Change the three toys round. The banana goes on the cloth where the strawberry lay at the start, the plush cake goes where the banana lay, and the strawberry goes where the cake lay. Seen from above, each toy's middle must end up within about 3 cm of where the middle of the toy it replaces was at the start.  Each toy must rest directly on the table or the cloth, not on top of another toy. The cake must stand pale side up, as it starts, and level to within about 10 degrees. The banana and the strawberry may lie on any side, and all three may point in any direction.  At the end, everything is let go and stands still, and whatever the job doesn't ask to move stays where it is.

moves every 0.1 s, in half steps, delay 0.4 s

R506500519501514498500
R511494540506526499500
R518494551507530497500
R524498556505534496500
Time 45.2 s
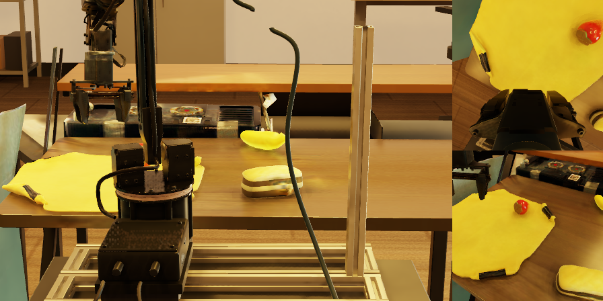C515 R459579576498599486415491449056

R523500558507536497500
R523504558507536497500
R523508555507534497500
R523510555507534497500
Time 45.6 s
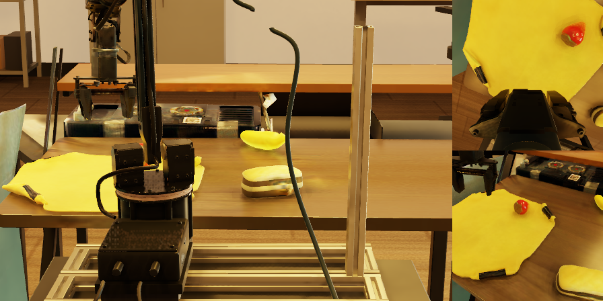C515 R460579582498599490407494463056

R523514555507536497500
R521516554507534500500
R516510533504520501500
R512512528504518501500
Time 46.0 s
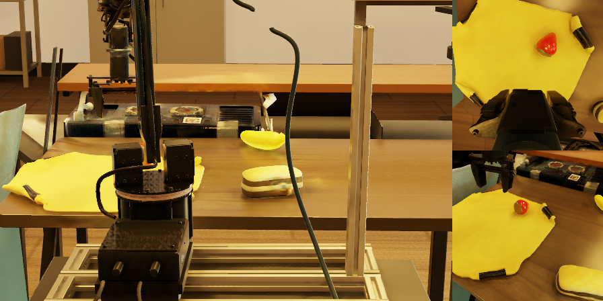C515 R464581592499600493401498488056

R510512531507520500500
R511514530507520500500
R510508521504514501500
R507506515504510501500
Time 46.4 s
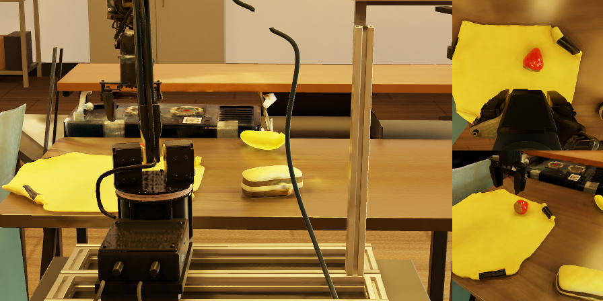C515 R467584600500600495400500508056

R504506512504510501500
R505508511504508501500
R505508511504508501500
R503510510504510501500
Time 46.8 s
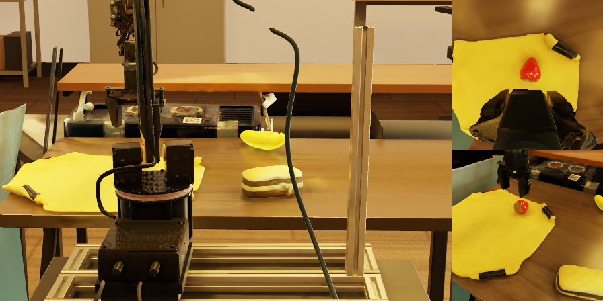C515 R469588603500600497402501520056

R504510508504510501500
R504506505
R504500505
R504496505
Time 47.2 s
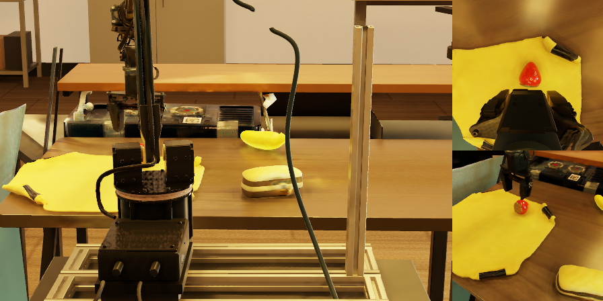C515 R469590605501600499403501526056

R504496505
R505496503
R503496502
R504494505
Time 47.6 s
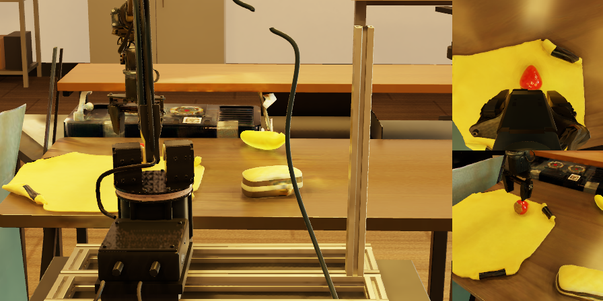C515 R469591606501600500404501529056

R504494505
R502496504
R502496504
R504494505
R505496503
R502496504
R502494504
R512508501
R521518498503502502500
R518530495
R510532497
R503526500
R503516500
R500510500
R502512501
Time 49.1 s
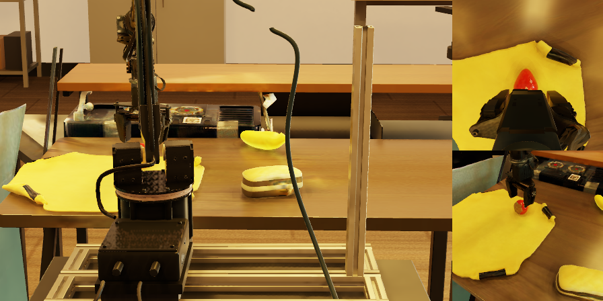C515 R471595606501600502405500531056

R500514500
R500514500
R500514500
R503512500
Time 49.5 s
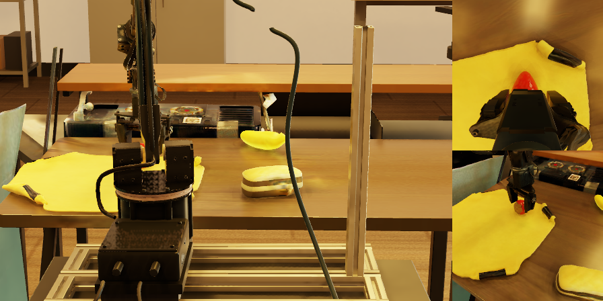C515 R471599606501600502405500531056

R503506500
hold
hold
hold
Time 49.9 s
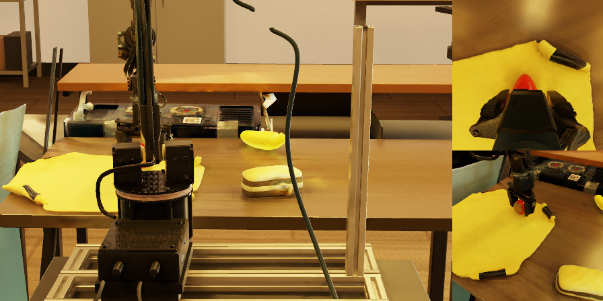C515 R471602606501600501405500531056

R502500501500498503460
R500500500500498503460
R500500500500502500460
R500498500500500500462
R500500500500500500462
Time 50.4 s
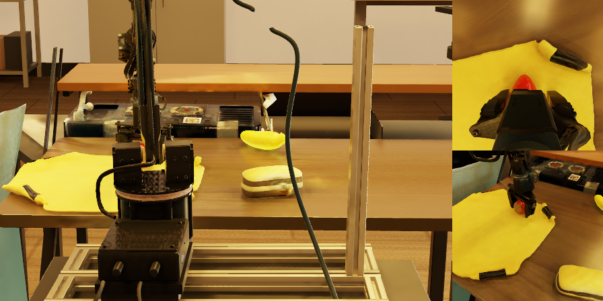C515 R472603606501600501405500530049

R500498500500502500462
hold
hold
hold
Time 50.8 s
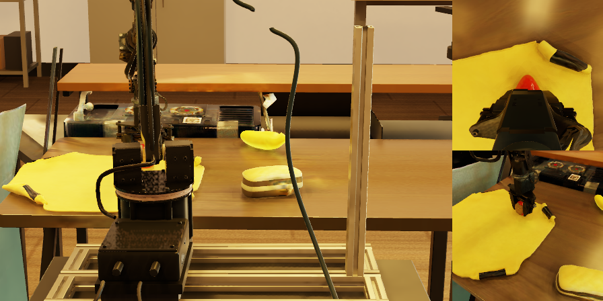C515 R472603606500600502404500530039

hold
R500474500500498500490
R501446498
R526442508502488501490
R551446521504480501490
R567450527506482502490
R545466519504492501490
R549480517504492501490
R558484521504482501490
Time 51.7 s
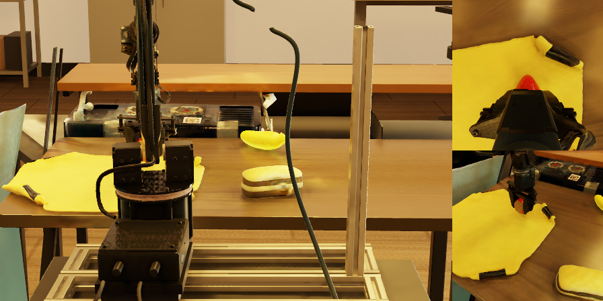C515 R474598604501600497403501522039

R572486523503482500490
R558490518503492500490
R556498517502492501490
R564504520500482500490
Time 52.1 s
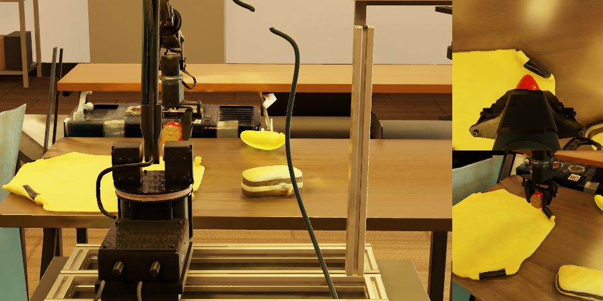C515 R485593608500600499401500510039

R574506523500482500490
R554504513500490500490
R548516512500492500490
R546522515502486501490
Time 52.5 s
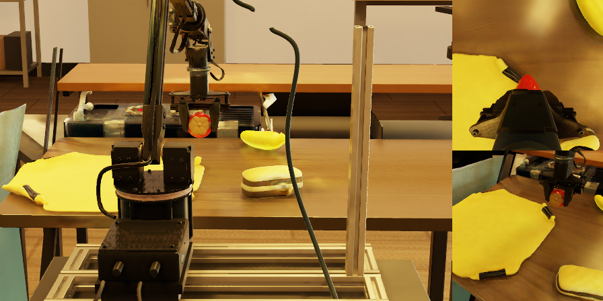C515 R496591611501600501400501498039

R544526514500486500490
R541522511500490500490
R528512509503494500490
R513514506
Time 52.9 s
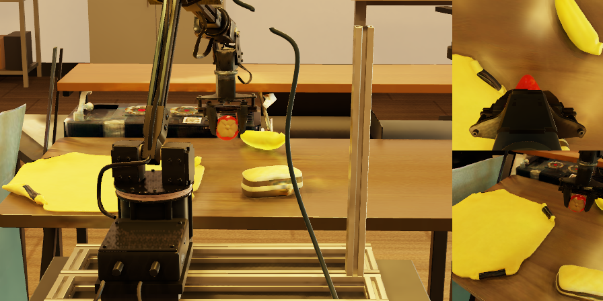C515 R506594614501600500401501487039

R505514506502498501490
R501516506
R502516504
R503512507503498500490
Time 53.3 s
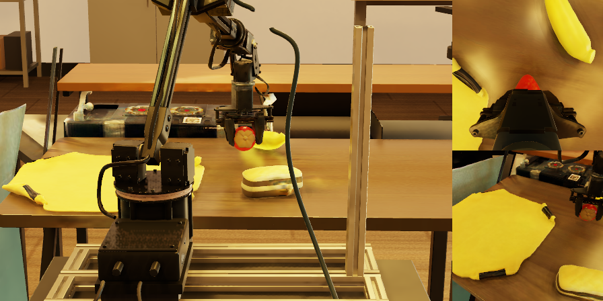C515 R513598615500600499402500481039

R504512505
R502514504
R500510503500498500490
R502504504
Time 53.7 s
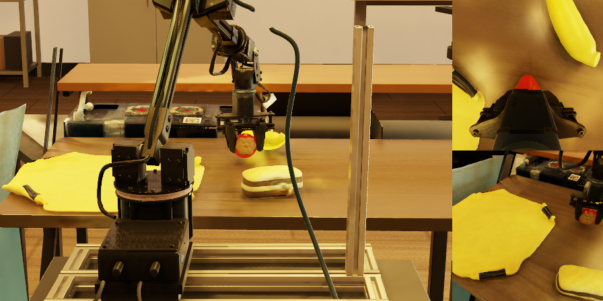C515 R513601616500600499402500480039

hold
hold
hold
R500500503503498500518
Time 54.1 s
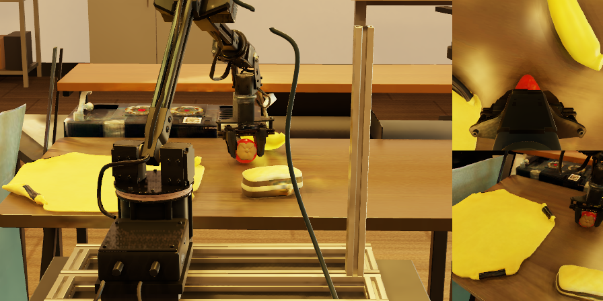C515 R513603616500600499402500479039

R500500503503498500518
R500500503500500500515
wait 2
R500496503
R500496503
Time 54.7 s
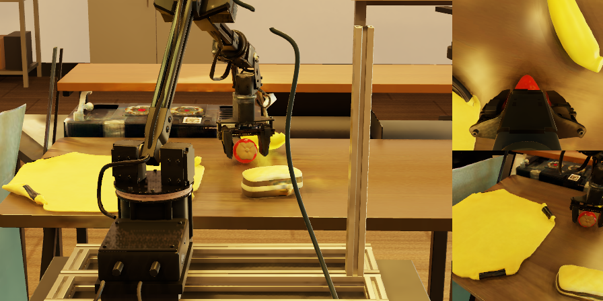C515 R513604616500600500402501478054

R502472504
R501448506
R504434508506496499500
R505434511507492500500
R511438522514482500500
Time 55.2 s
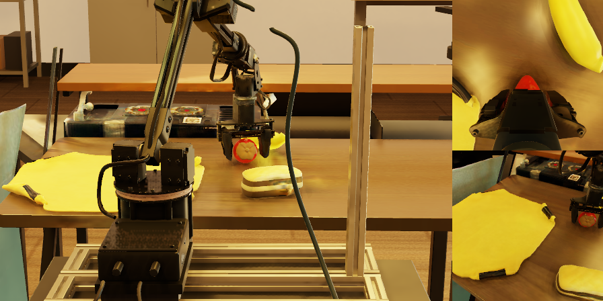C515 R513604616500600499402500478055

R514450532520474502500
R518466537520472502500
R523476540520472499500
R523488543520472499500
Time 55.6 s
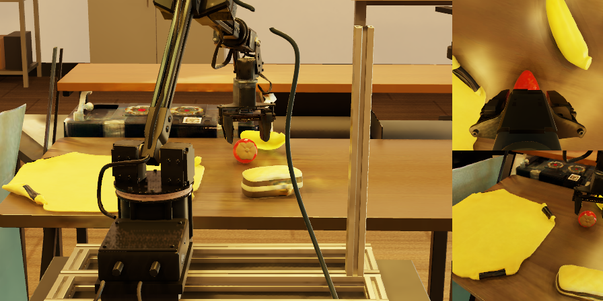C515 R514596617500600500404499473055

R522500542517472500500
R514506525510486500500
R512508521508488499500
R511510527511482498500
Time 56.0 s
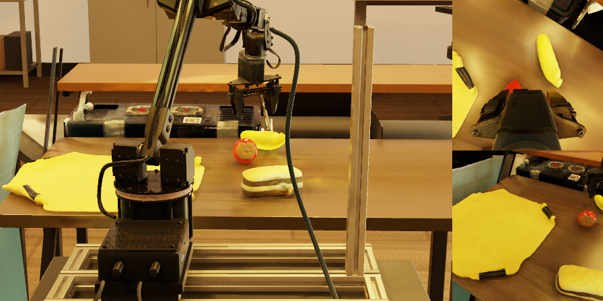C515 R517587626498599516412506453055

R512512525511484498500
R509510516508490499500
R508508510508494499500
R503510510507494500500
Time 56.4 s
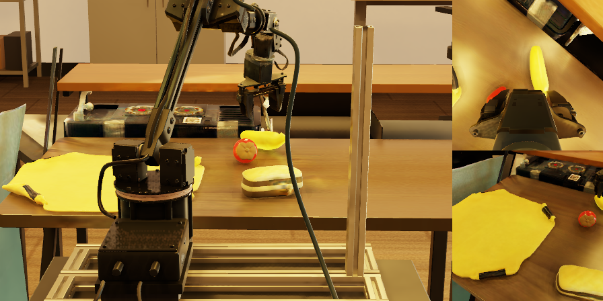C515 R520588631496597522420510441055

R503510507506492499500
R503514507506492499500
R503514507506492499500
R501514506503494500500
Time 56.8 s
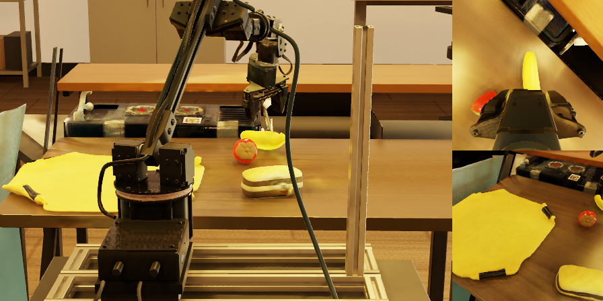C515 R522590635495596528425515435055

R500510503
R500504500
hold
hold
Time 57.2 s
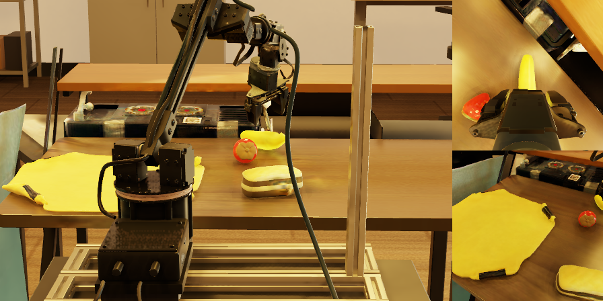C515 R522592637494595532429519432055

hold
R499496502
R502496501
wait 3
R499514504503498500491
R499526509503498500491
R497534508500500500495
R497534508
R494528505
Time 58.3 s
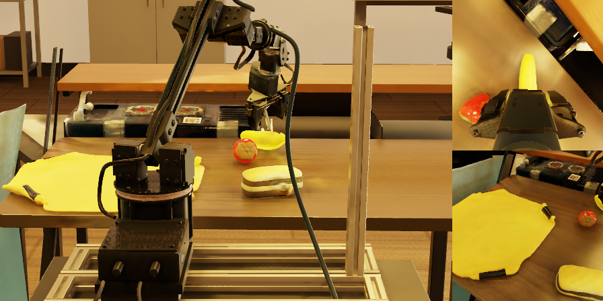C515 R522593637494595531430518431055

R494514505
R495510507
R496512509
R493514510
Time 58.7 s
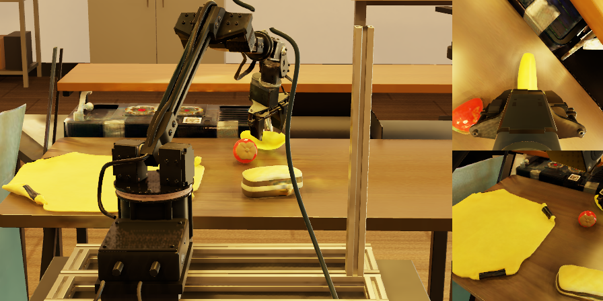C515 R523599638494594532430519431047

R494516508
R494514508
R495508507
R497502505
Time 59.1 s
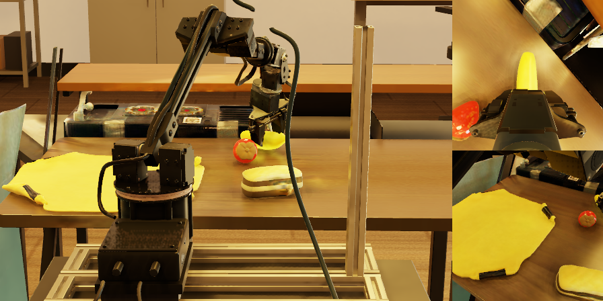C515 R523602638494594532430519431047

R495500504
R495500504
R495500504
R495500504
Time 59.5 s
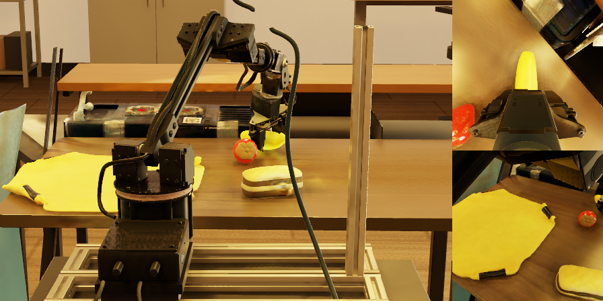C515 R523604639494595532430519431047

R496502502
R495500504
R496500502
R495500504
R495498504
R495500504
R496500502
R496500502500500500460
R496502502499500502460
R495500504502500501468
R495500504502500501470
R494500501500500500470
R494500501500500500470
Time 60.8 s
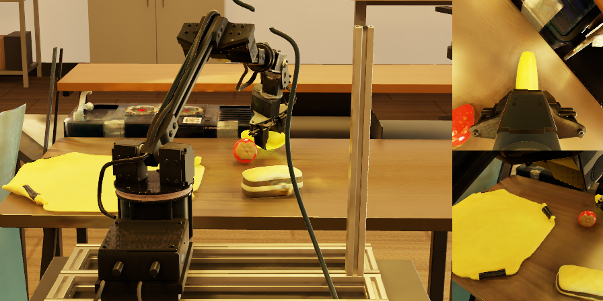C515 R524604639494594533430519431032

R494500501
R498498503
hold
R494498501
R494500501
R494500501
R494498501
R494498501
R496500502
R496500502
R496498502
R494498501
R494498501
R494500501
R496498502
hold
R496498502
R497474493
R499450484
R488444479494512501490
R478426482494524501490
R460434477496530499490
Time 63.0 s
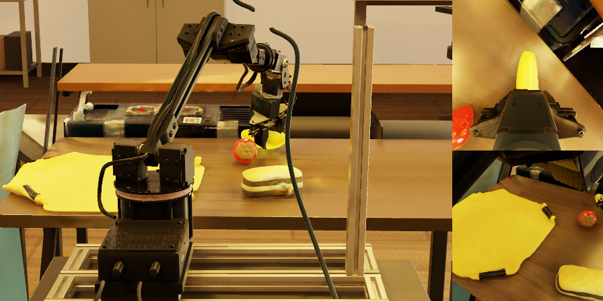C515 R523604640494594533430520432031

R443450473496532499490
R426460473496530499490
R423466473497528498490
R423476471498530499490
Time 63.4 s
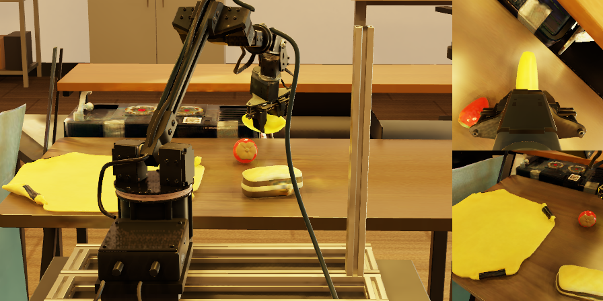C515 R523594635497595531421516441031

R422482468498530499490
R421486467498530499490
R422488468500530497490
R422492468500530497490
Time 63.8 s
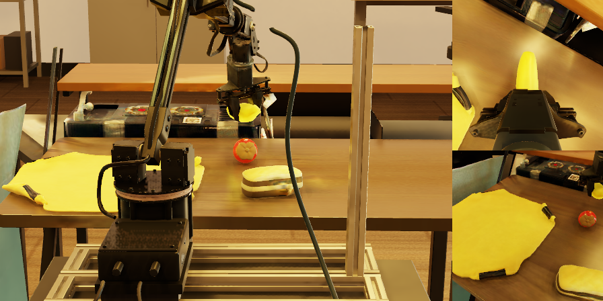C515 R511589629504596526408514463031

R421492467501530498490
R422496465502528497490
R422498465502528497490
R424504466502528497490
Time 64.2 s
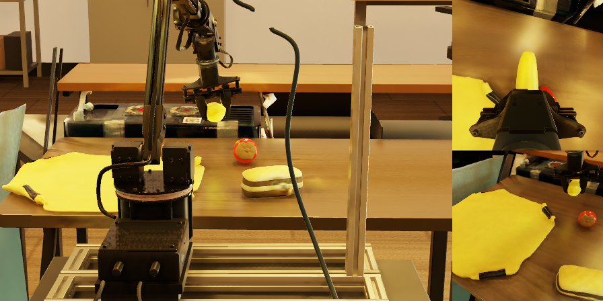C515 R499587622511597522402514490031

R424510466503528495490
R428520464502530494490
R429526465501528496490
R453516477500514497490
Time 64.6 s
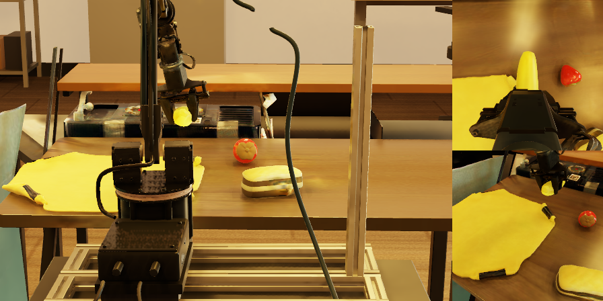C515 R486588616519596520403516516031

R469526481499510494490
R479534485502518494490
R480538486501516496490
R481530489500508497490
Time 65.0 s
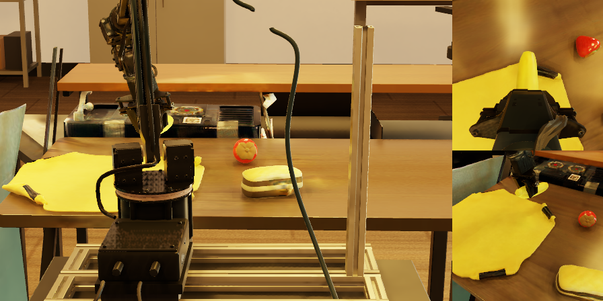C515 R474591610525595518409516538031

R490526493
R500524497
R502522497
R504520498
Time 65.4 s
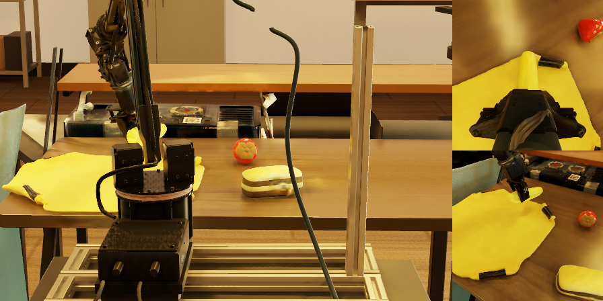C515 R471595608529594517415517550031

R504520498
R504520498
R504520498
R502514497
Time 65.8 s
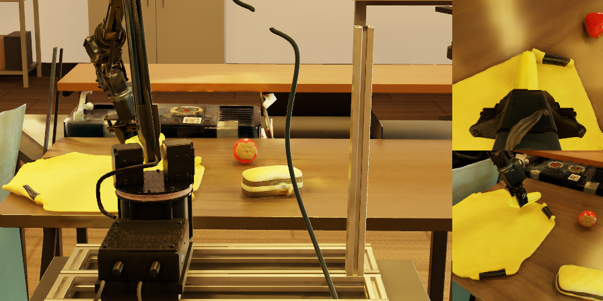C515 R470598608529594517415517549030

R502508497
R502506497
R502506497
R502504497
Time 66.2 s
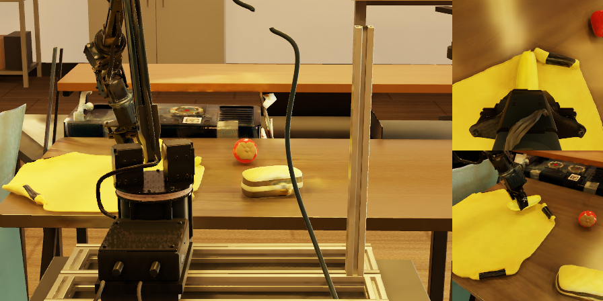C515 R470601609529594517414517549030

R502504497
R502504497
R502504497
R502504497
R502504497
R502504497
R502504497
R502504497
R502504497
R502504497498500499527
R502504497498500499527
R502504497500500500522
R502504497
hold
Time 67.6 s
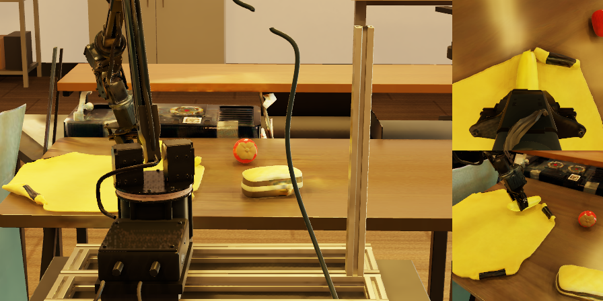C515 R470601609529594517414517548032

hold
hold
R492478497
R486454495
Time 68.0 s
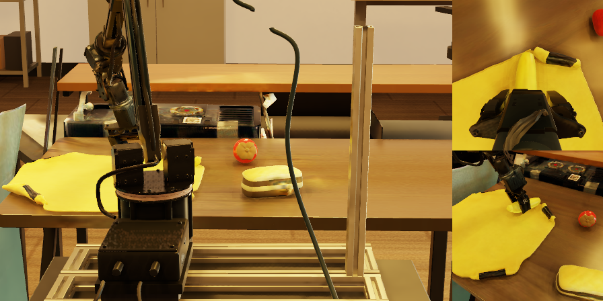C515 R470602608529594517414517548055

R500430486502510501500
R516412477507520505500
R538430470509522504500
R554460462509522504500
R564476457507524505500
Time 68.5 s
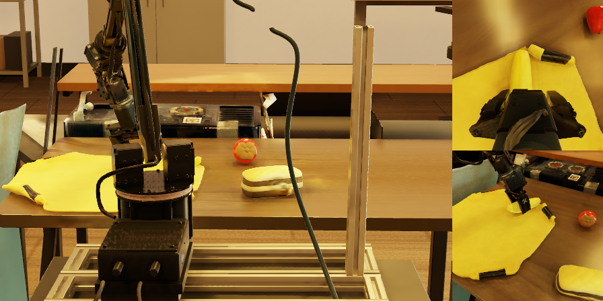C515 R471600607531594513416520550055

R565482460507524505500
R564488461508526506500
R563492459508526506500
R540492474505516503500
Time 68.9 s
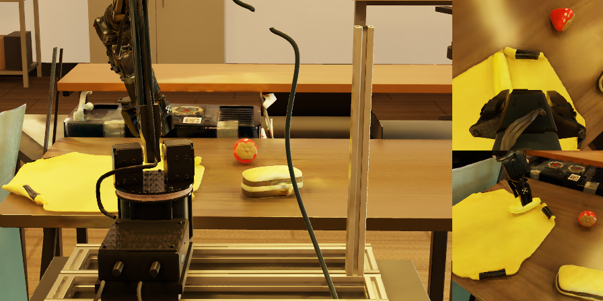C515 R478589600531594513422517561055

R540492477505516503500
R550496467505520503500
R563494459507524505500
R541494473505516503500
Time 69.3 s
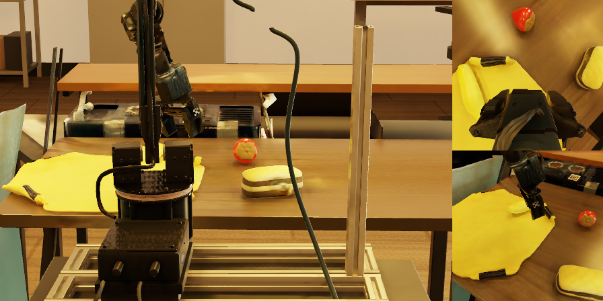C515 R490588592530595512432512572055

R543494474506516502500
R551496465505520503500
R563496456505524503500
R543494474506516502500
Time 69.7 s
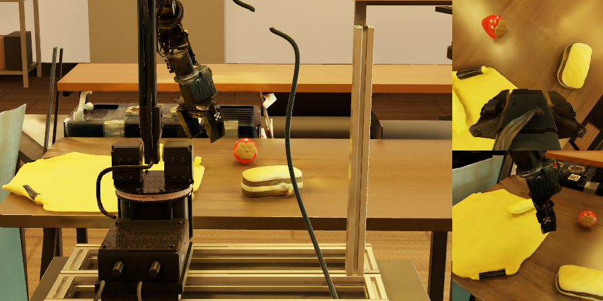C515 R499588586529595511441509580055

R536502476503514502500
R539506476505514503500
R541508473503516502500
R534506475503514502500
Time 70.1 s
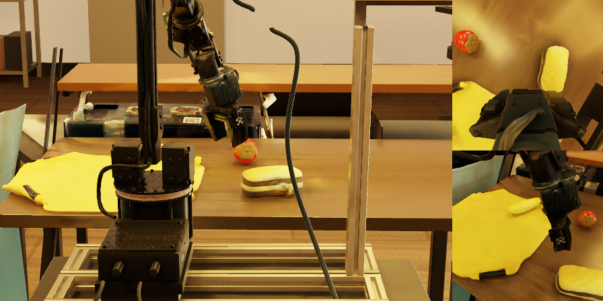C515 R509588580529595510452505587055

R524502483503510502500
R516506487502508501500
R512510494503506500500
R507512493
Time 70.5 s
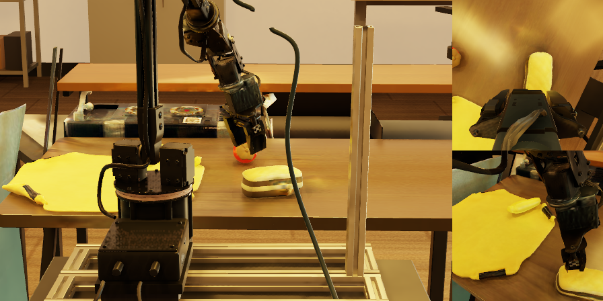C515 R516589575528595510459503591055

R506514495500504500500
R507514493499506502500
R507512493
R506512495500504500500
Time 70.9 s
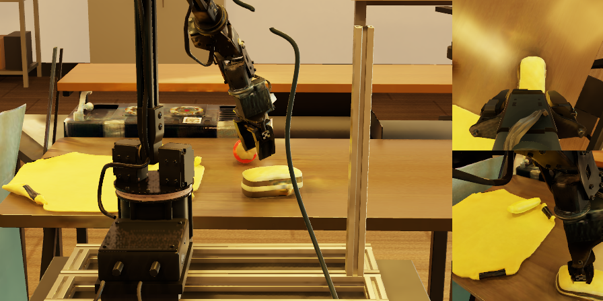C515 R519590574528595511463500593055

R502510497
R501504496
hold
hold
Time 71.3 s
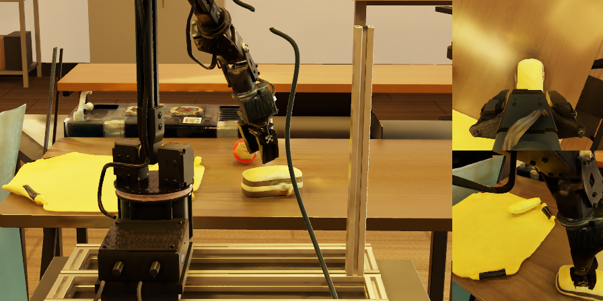C515 R520592573528595512466499594055

hold
hold
R503516500
R504532501
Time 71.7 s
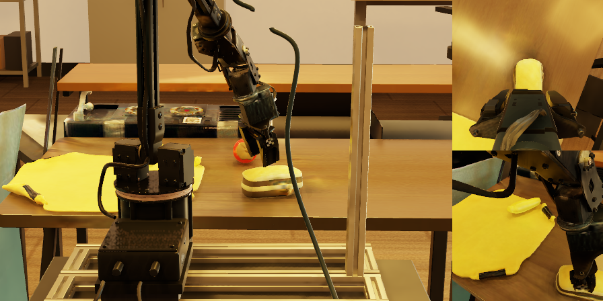C515 R520592573529595512466499594055

R506538499
R507534500
R506528499
R504516498
R503514500
R504514501
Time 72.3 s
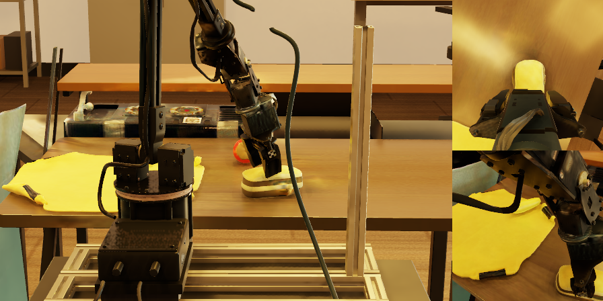C515 R522598573529595512466498594055

R504516498
R503516500
R504516501
R503514500
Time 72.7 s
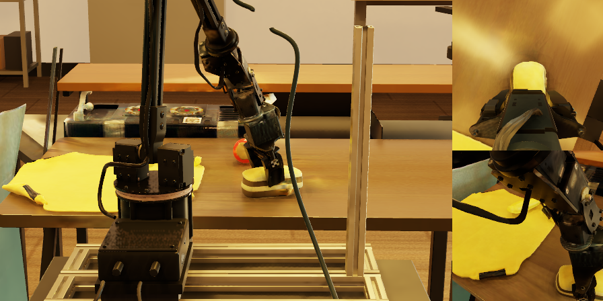C515 R523601574529595512466498594055

R501508498
hold
hold
hold
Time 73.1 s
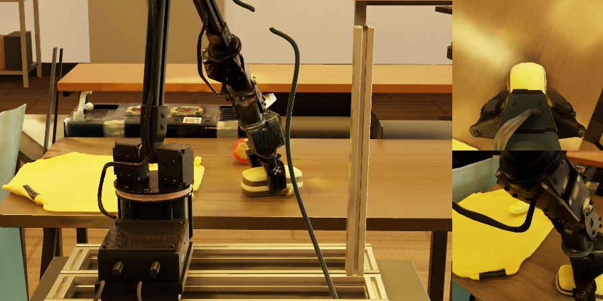C515 R523604574529595512466499594055

R500500500499502502460
R502500501499500502460
R502500501500500500460
R500500500500500500460
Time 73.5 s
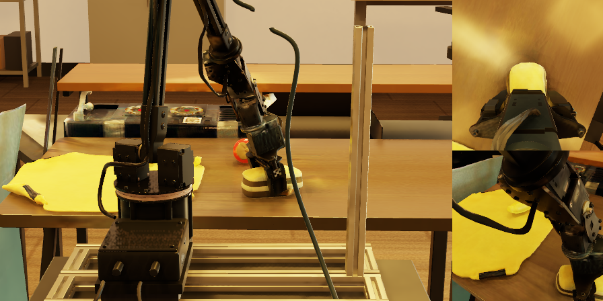C515 R523604574529595512466499594055

R499498502500498500460
hold
hold
hold
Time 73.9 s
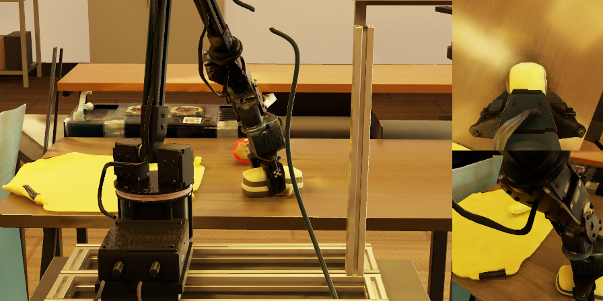C515 R523604573529595511467499594046

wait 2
R494476498
R488452496
R487430518499488502490
R492410546502476501490
R498428572506476499490
R498456579506478499490
R498472577503476500490
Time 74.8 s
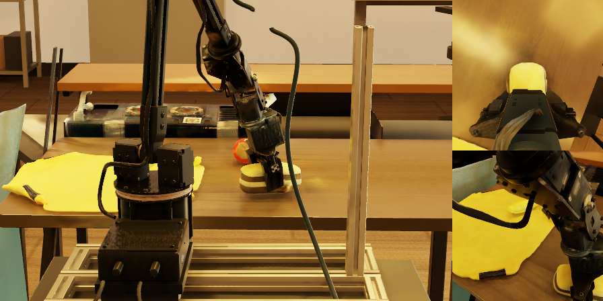C515 R522601571526596507467502594046

R496486548500484500490
R496496548499486502490
R496496565499480502490
R495496580500476500490
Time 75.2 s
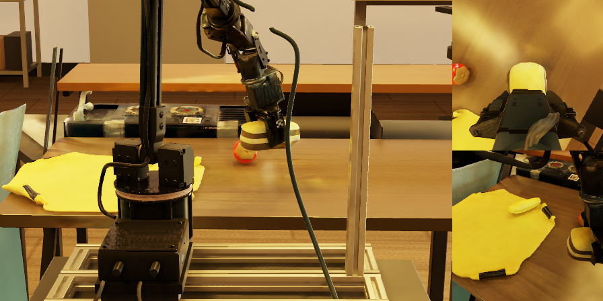C515 R523587584525596514453499588046

R493500549499484502490
R493502549499486502490
R497500564500480500490
R495500580500476500490
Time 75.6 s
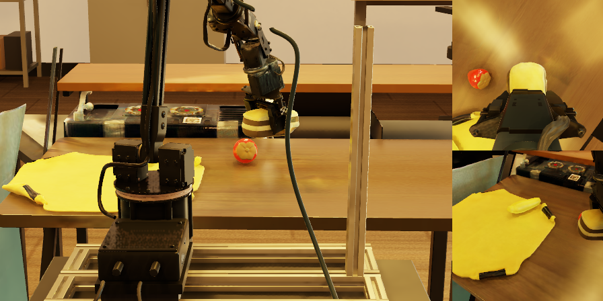C515 R523585595523596517443499582046

R491504548499486502490
R493508549500486500490
R496508565500478500490
R494510579500476500490
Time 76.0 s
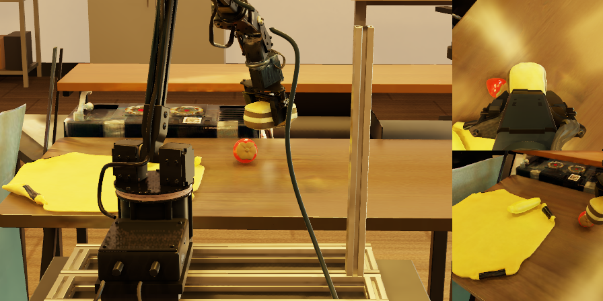C515 R524585606521596519434499575046

R491512548500486500490
R490520546500486500490
R492522563500478500490
R494528571500476500490
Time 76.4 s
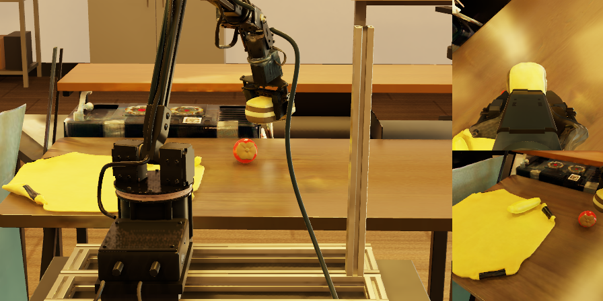C515 R524585618519596522425499567046

R492524543500486500490
R491536530500488500490
R493538531500484500490
R493538531501484498490
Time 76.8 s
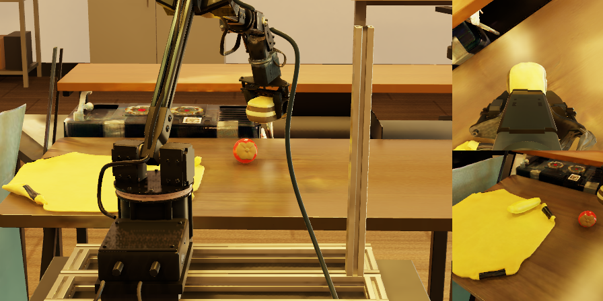C515 R524588629517595525418500557046

R492536526500488500490
R492524519500492500490
R494518513
R493518510
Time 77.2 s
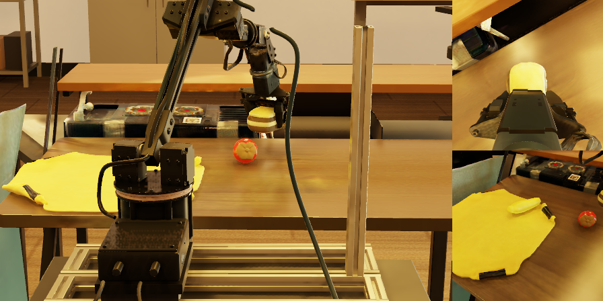C515 R524595636515595526413500550046

R494514508
R493512510
R496512509
R493514510
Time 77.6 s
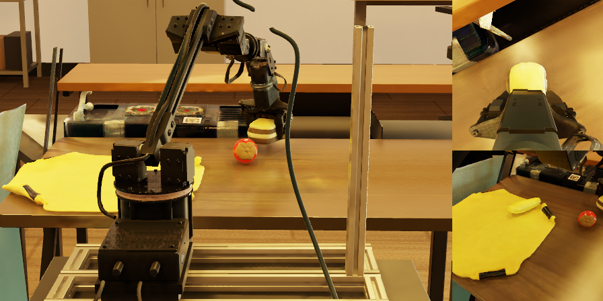C515 R524600638514595526412500547046

R494514508
R494506508
R493502507
R492500504
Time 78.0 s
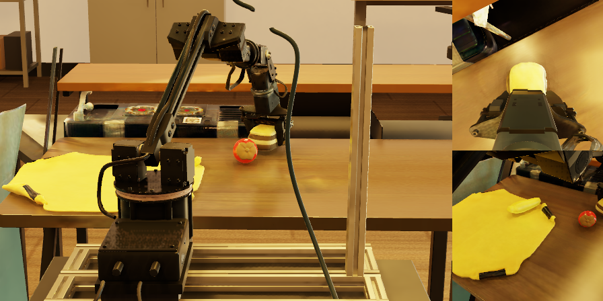C515 R525603639514596526412500547046

R492498504
R492498504
R492500504
R492500504
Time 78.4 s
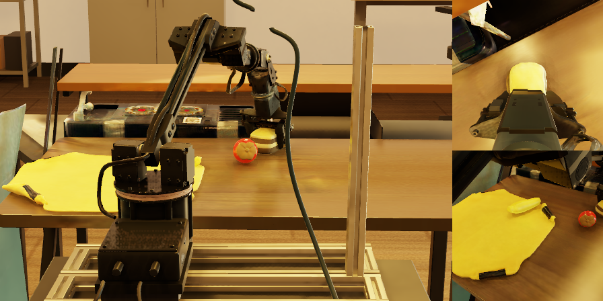C515 R525604639514596526412500547046

R494498505
R492500504
R493500503
R494498505
R491498506
R492502504
R493500503
R492498504500496500514
R494500505500496500511
R492500504501498498509
R492500504
R492498504
R492494504
R492494504
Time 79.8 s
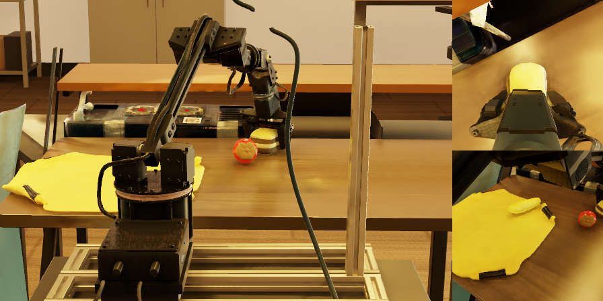C515 R525604640514596526411500546055

R490470500
R486448495
R485440490497490500500
R484424491496484499500
R482436480490474500500
R481448472487466498500
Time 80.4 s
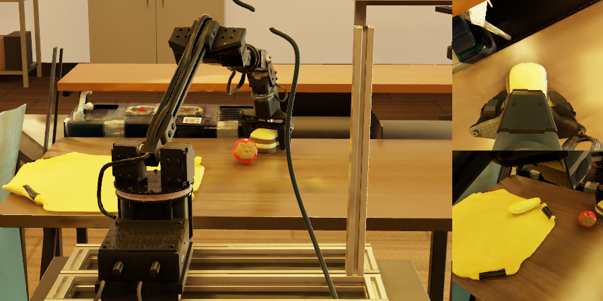C515 R525604639514596525411500546055

R480456462487466498500
R476470454484466501500
R474482450483466503500
R475484448486466502500
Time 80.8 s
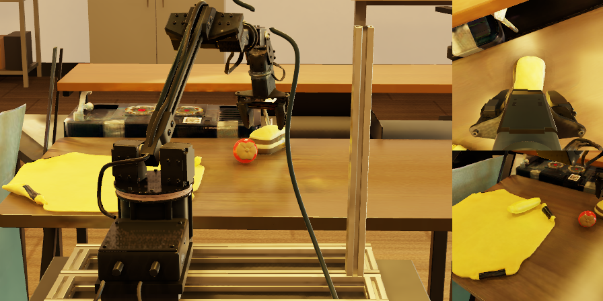C515 R523593635511597520406503533055

R483488469492480501500
R484494477494484501500
R483504471492478504500
R482504470492478504500
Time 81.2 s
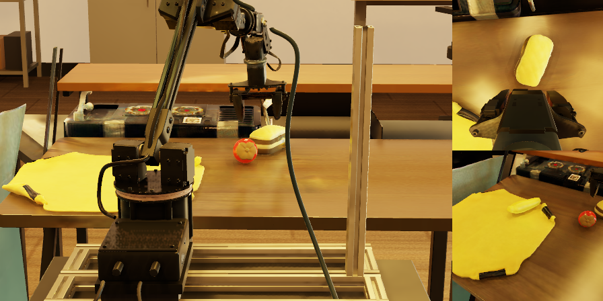C515 R519589626506599510400505508055

R487500484496486502500
R490502490497490500500
R493508493497490500500
R492510494497488500500
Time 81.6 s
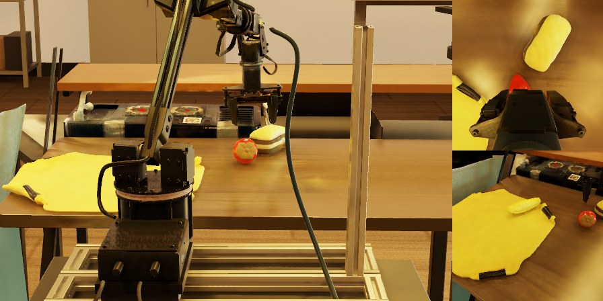C515 R517590619503600504400503494055

R491510496499488502500
R492512494498490503500
R492512494496490502500
R492508497497492500500
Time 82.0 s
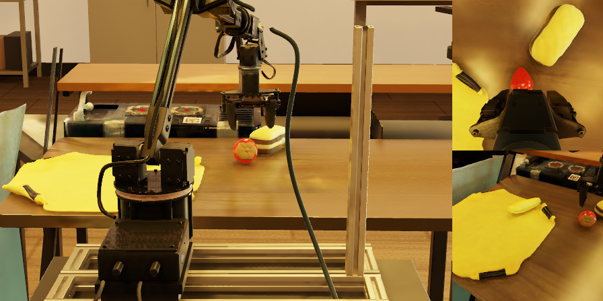C515 R516592617502600501401502487055

R494506498
R496502499
R496500499
R496502499
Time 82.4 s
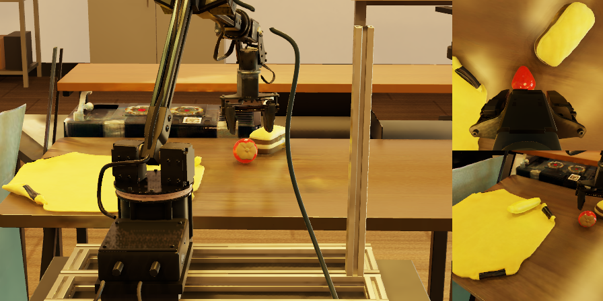C515 R515593616501600500402500481055

R496502499
R494500501
R494500501
R494500501
R494498501
R494498501
R494500501
R494500501
R494500501
R489512502
R483524503
R483532503
R487530501
R491530499
R494520498
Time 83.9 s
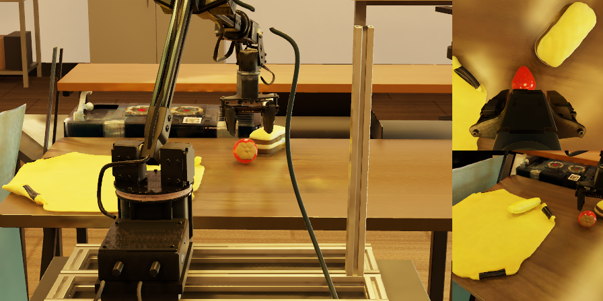C515 R515594616501600500402501480055

R493516500
R493518500
R494520498
R493520500
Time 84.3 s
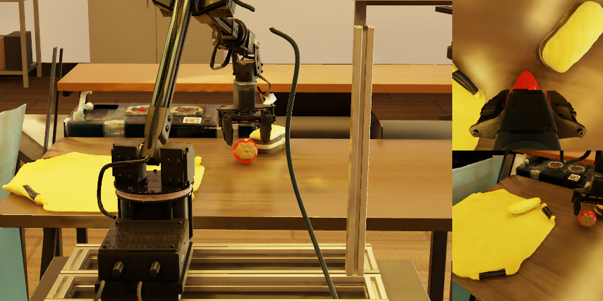C515 R514598616501600501402501479055

R491520499
R493516500
R493510500
R493506500
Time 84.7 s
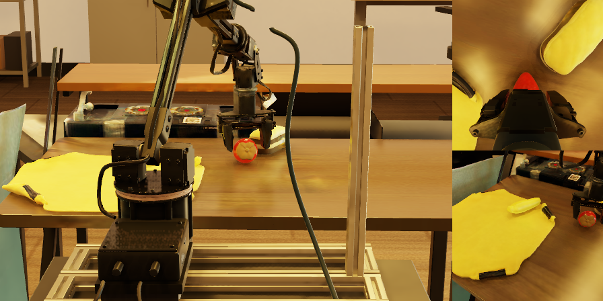C515 R514601616501600501402501479055

R493504500
R493504500
R493504500
R493502500
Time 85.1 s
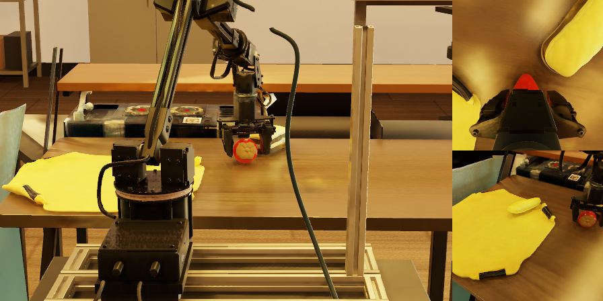C515 R514603616501600501402501479055

R493502503
R493502500
R492502501
R493502503
R493502503
R493502503
R493502500
R493502500500498500460
R494502501500498500460
R494502501500498500460
R496502499500498500462
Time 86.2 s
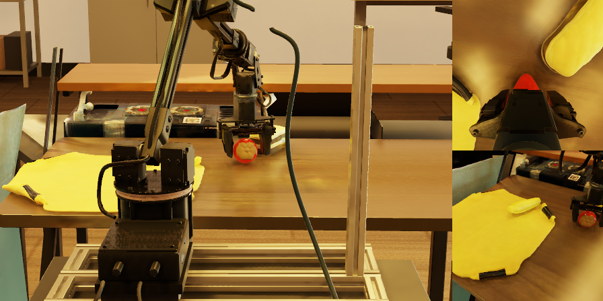C515 R514603616501600501402501479055

R494500501500498500462
R494502501500500500462
R496502499
R496502499
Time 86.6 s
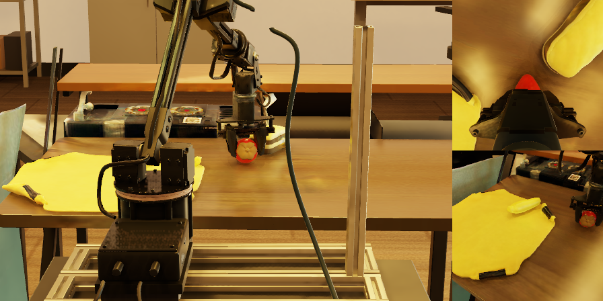C515 R513603616501600501402501479039

R494502501
R496502499
R496502499
R496502499
R496502499
R496502499
R496502499
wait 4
R497472500
R498444499
R507442473
R516446453
R524448438
R523464460
R525476457
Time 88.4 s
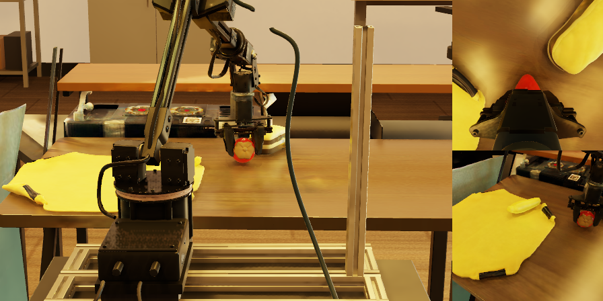C515 R512601614500600497402499478039

R528488439
R529486427
R528484449
R527488451
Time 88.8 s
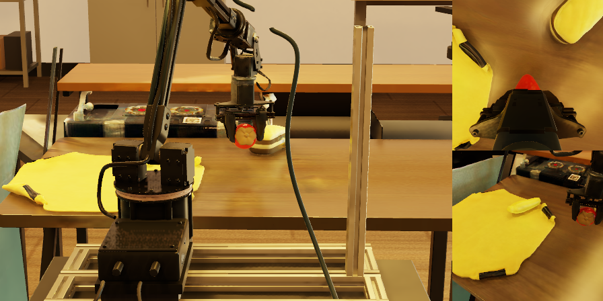C515 R513594605500600498403499477039

R526496438
R529496427
R527492448
R523506453
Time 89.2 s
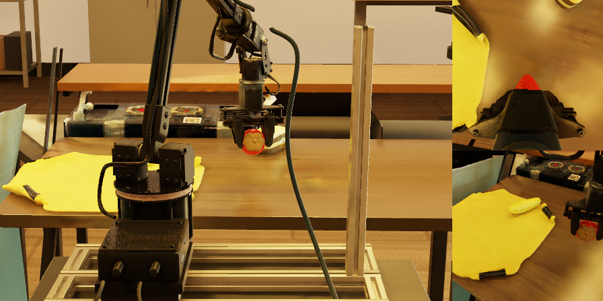C515 R516594593500600497403499477039

R522518452
R522518452
R520514461
R516508474
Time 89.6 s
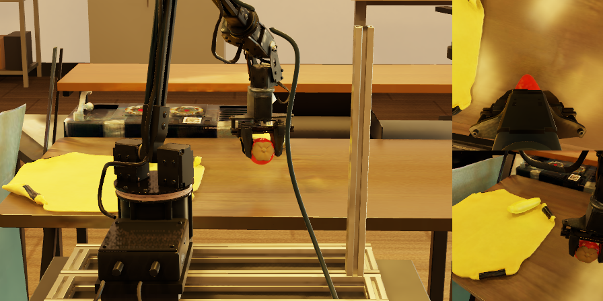C515 R519595582500600498403499476039

R512510486
R511514495
R508514496
R508514496
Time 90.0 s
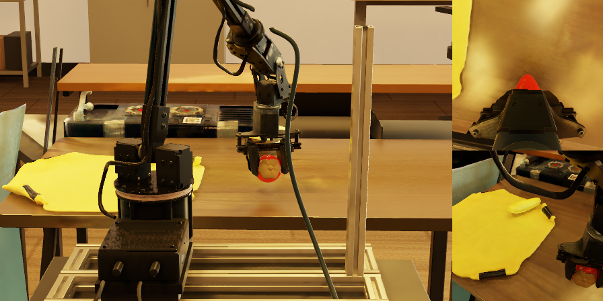C515 R521599573500600498403499477039

R508514496
R508514496
R506516495
R505512496
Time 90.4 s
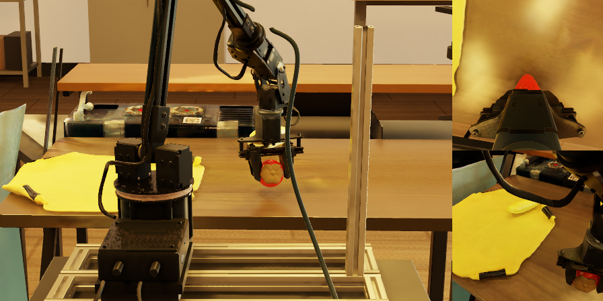C515 R522600573501600500403501477039

R505506496
R506504495
R507504497
R505504496
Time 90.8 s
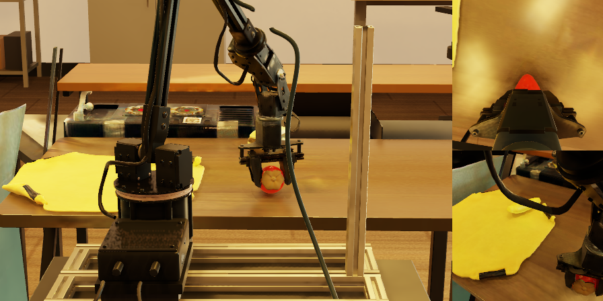C515 R522603573501600501403502477039

R506502495
R508504496
R505504496
R506502495
R505504496
R505504496
R505504496
R507502497
R507502497
R505502496
R505502496500502500518
R505502496500502500518
R505504496499502502515
R506500499
R506498499
R506498499
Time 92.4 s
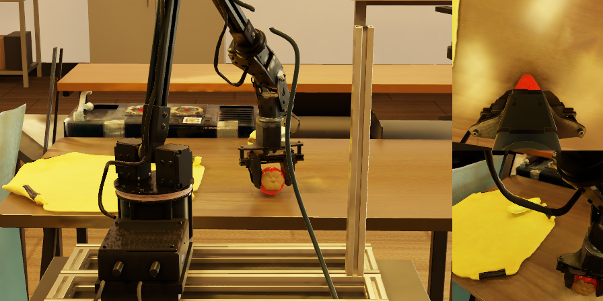C515 R522603573501600501403502477047

R506498499
R507474500
R508452503
R510422507
R512396514505500496500
R496392517506500495500
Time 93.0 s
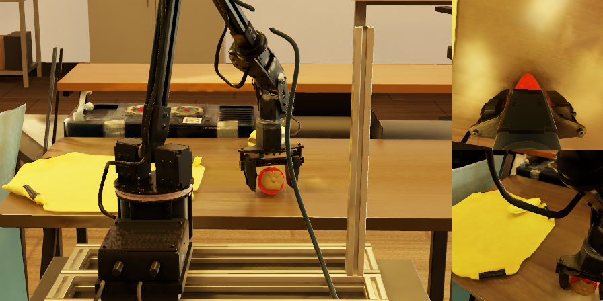C515 R522604572500600500403500477055

R478400514506502495500
R478434511505502496500
R482464515506498495500
R486480510
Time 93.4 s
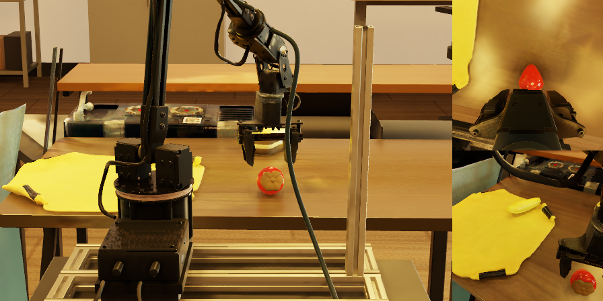C515 R521592571497600496403496477055

R488482506
R488482506
R489484505
R490486503
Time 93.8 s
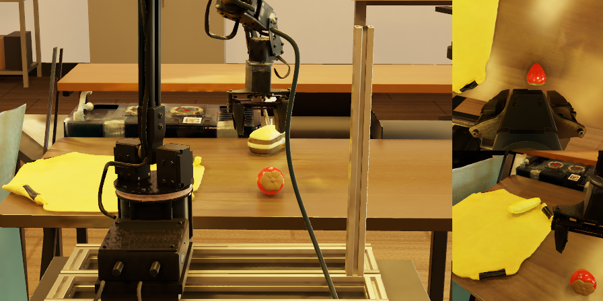C515 R517582573498600498402498478055

R496486502
R500488503
R502490501
R500490503
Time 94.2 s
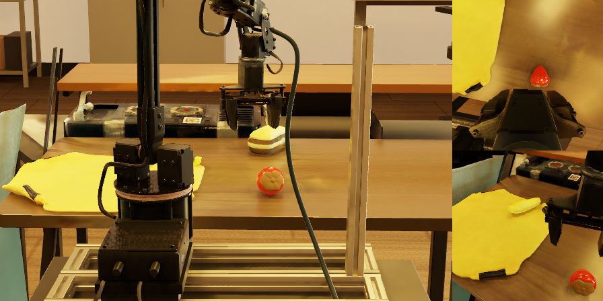C515 R515581574499600498402499478055

R503490502
R502490501
R502490501
R503490502
R503490502
R502490501
R502490501
R502490501
R503490502
R503490502
R502490501
R502490501
R502490501
R502490501
R502490501
R502494501
R503496502
R502496501
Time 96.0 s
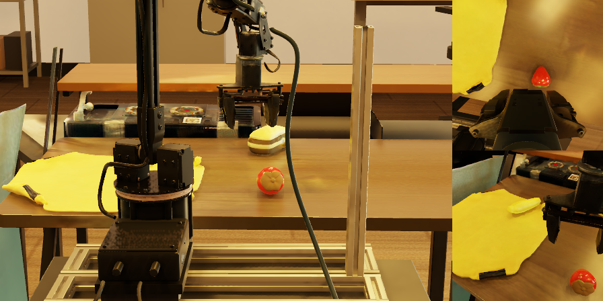C515 R514580574499600498403499478055

R502496501
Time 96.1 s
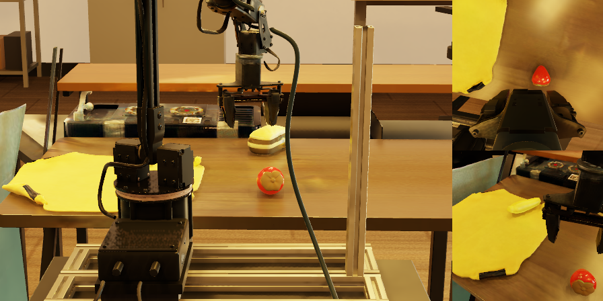C515 R514580574499600498402499478055

done
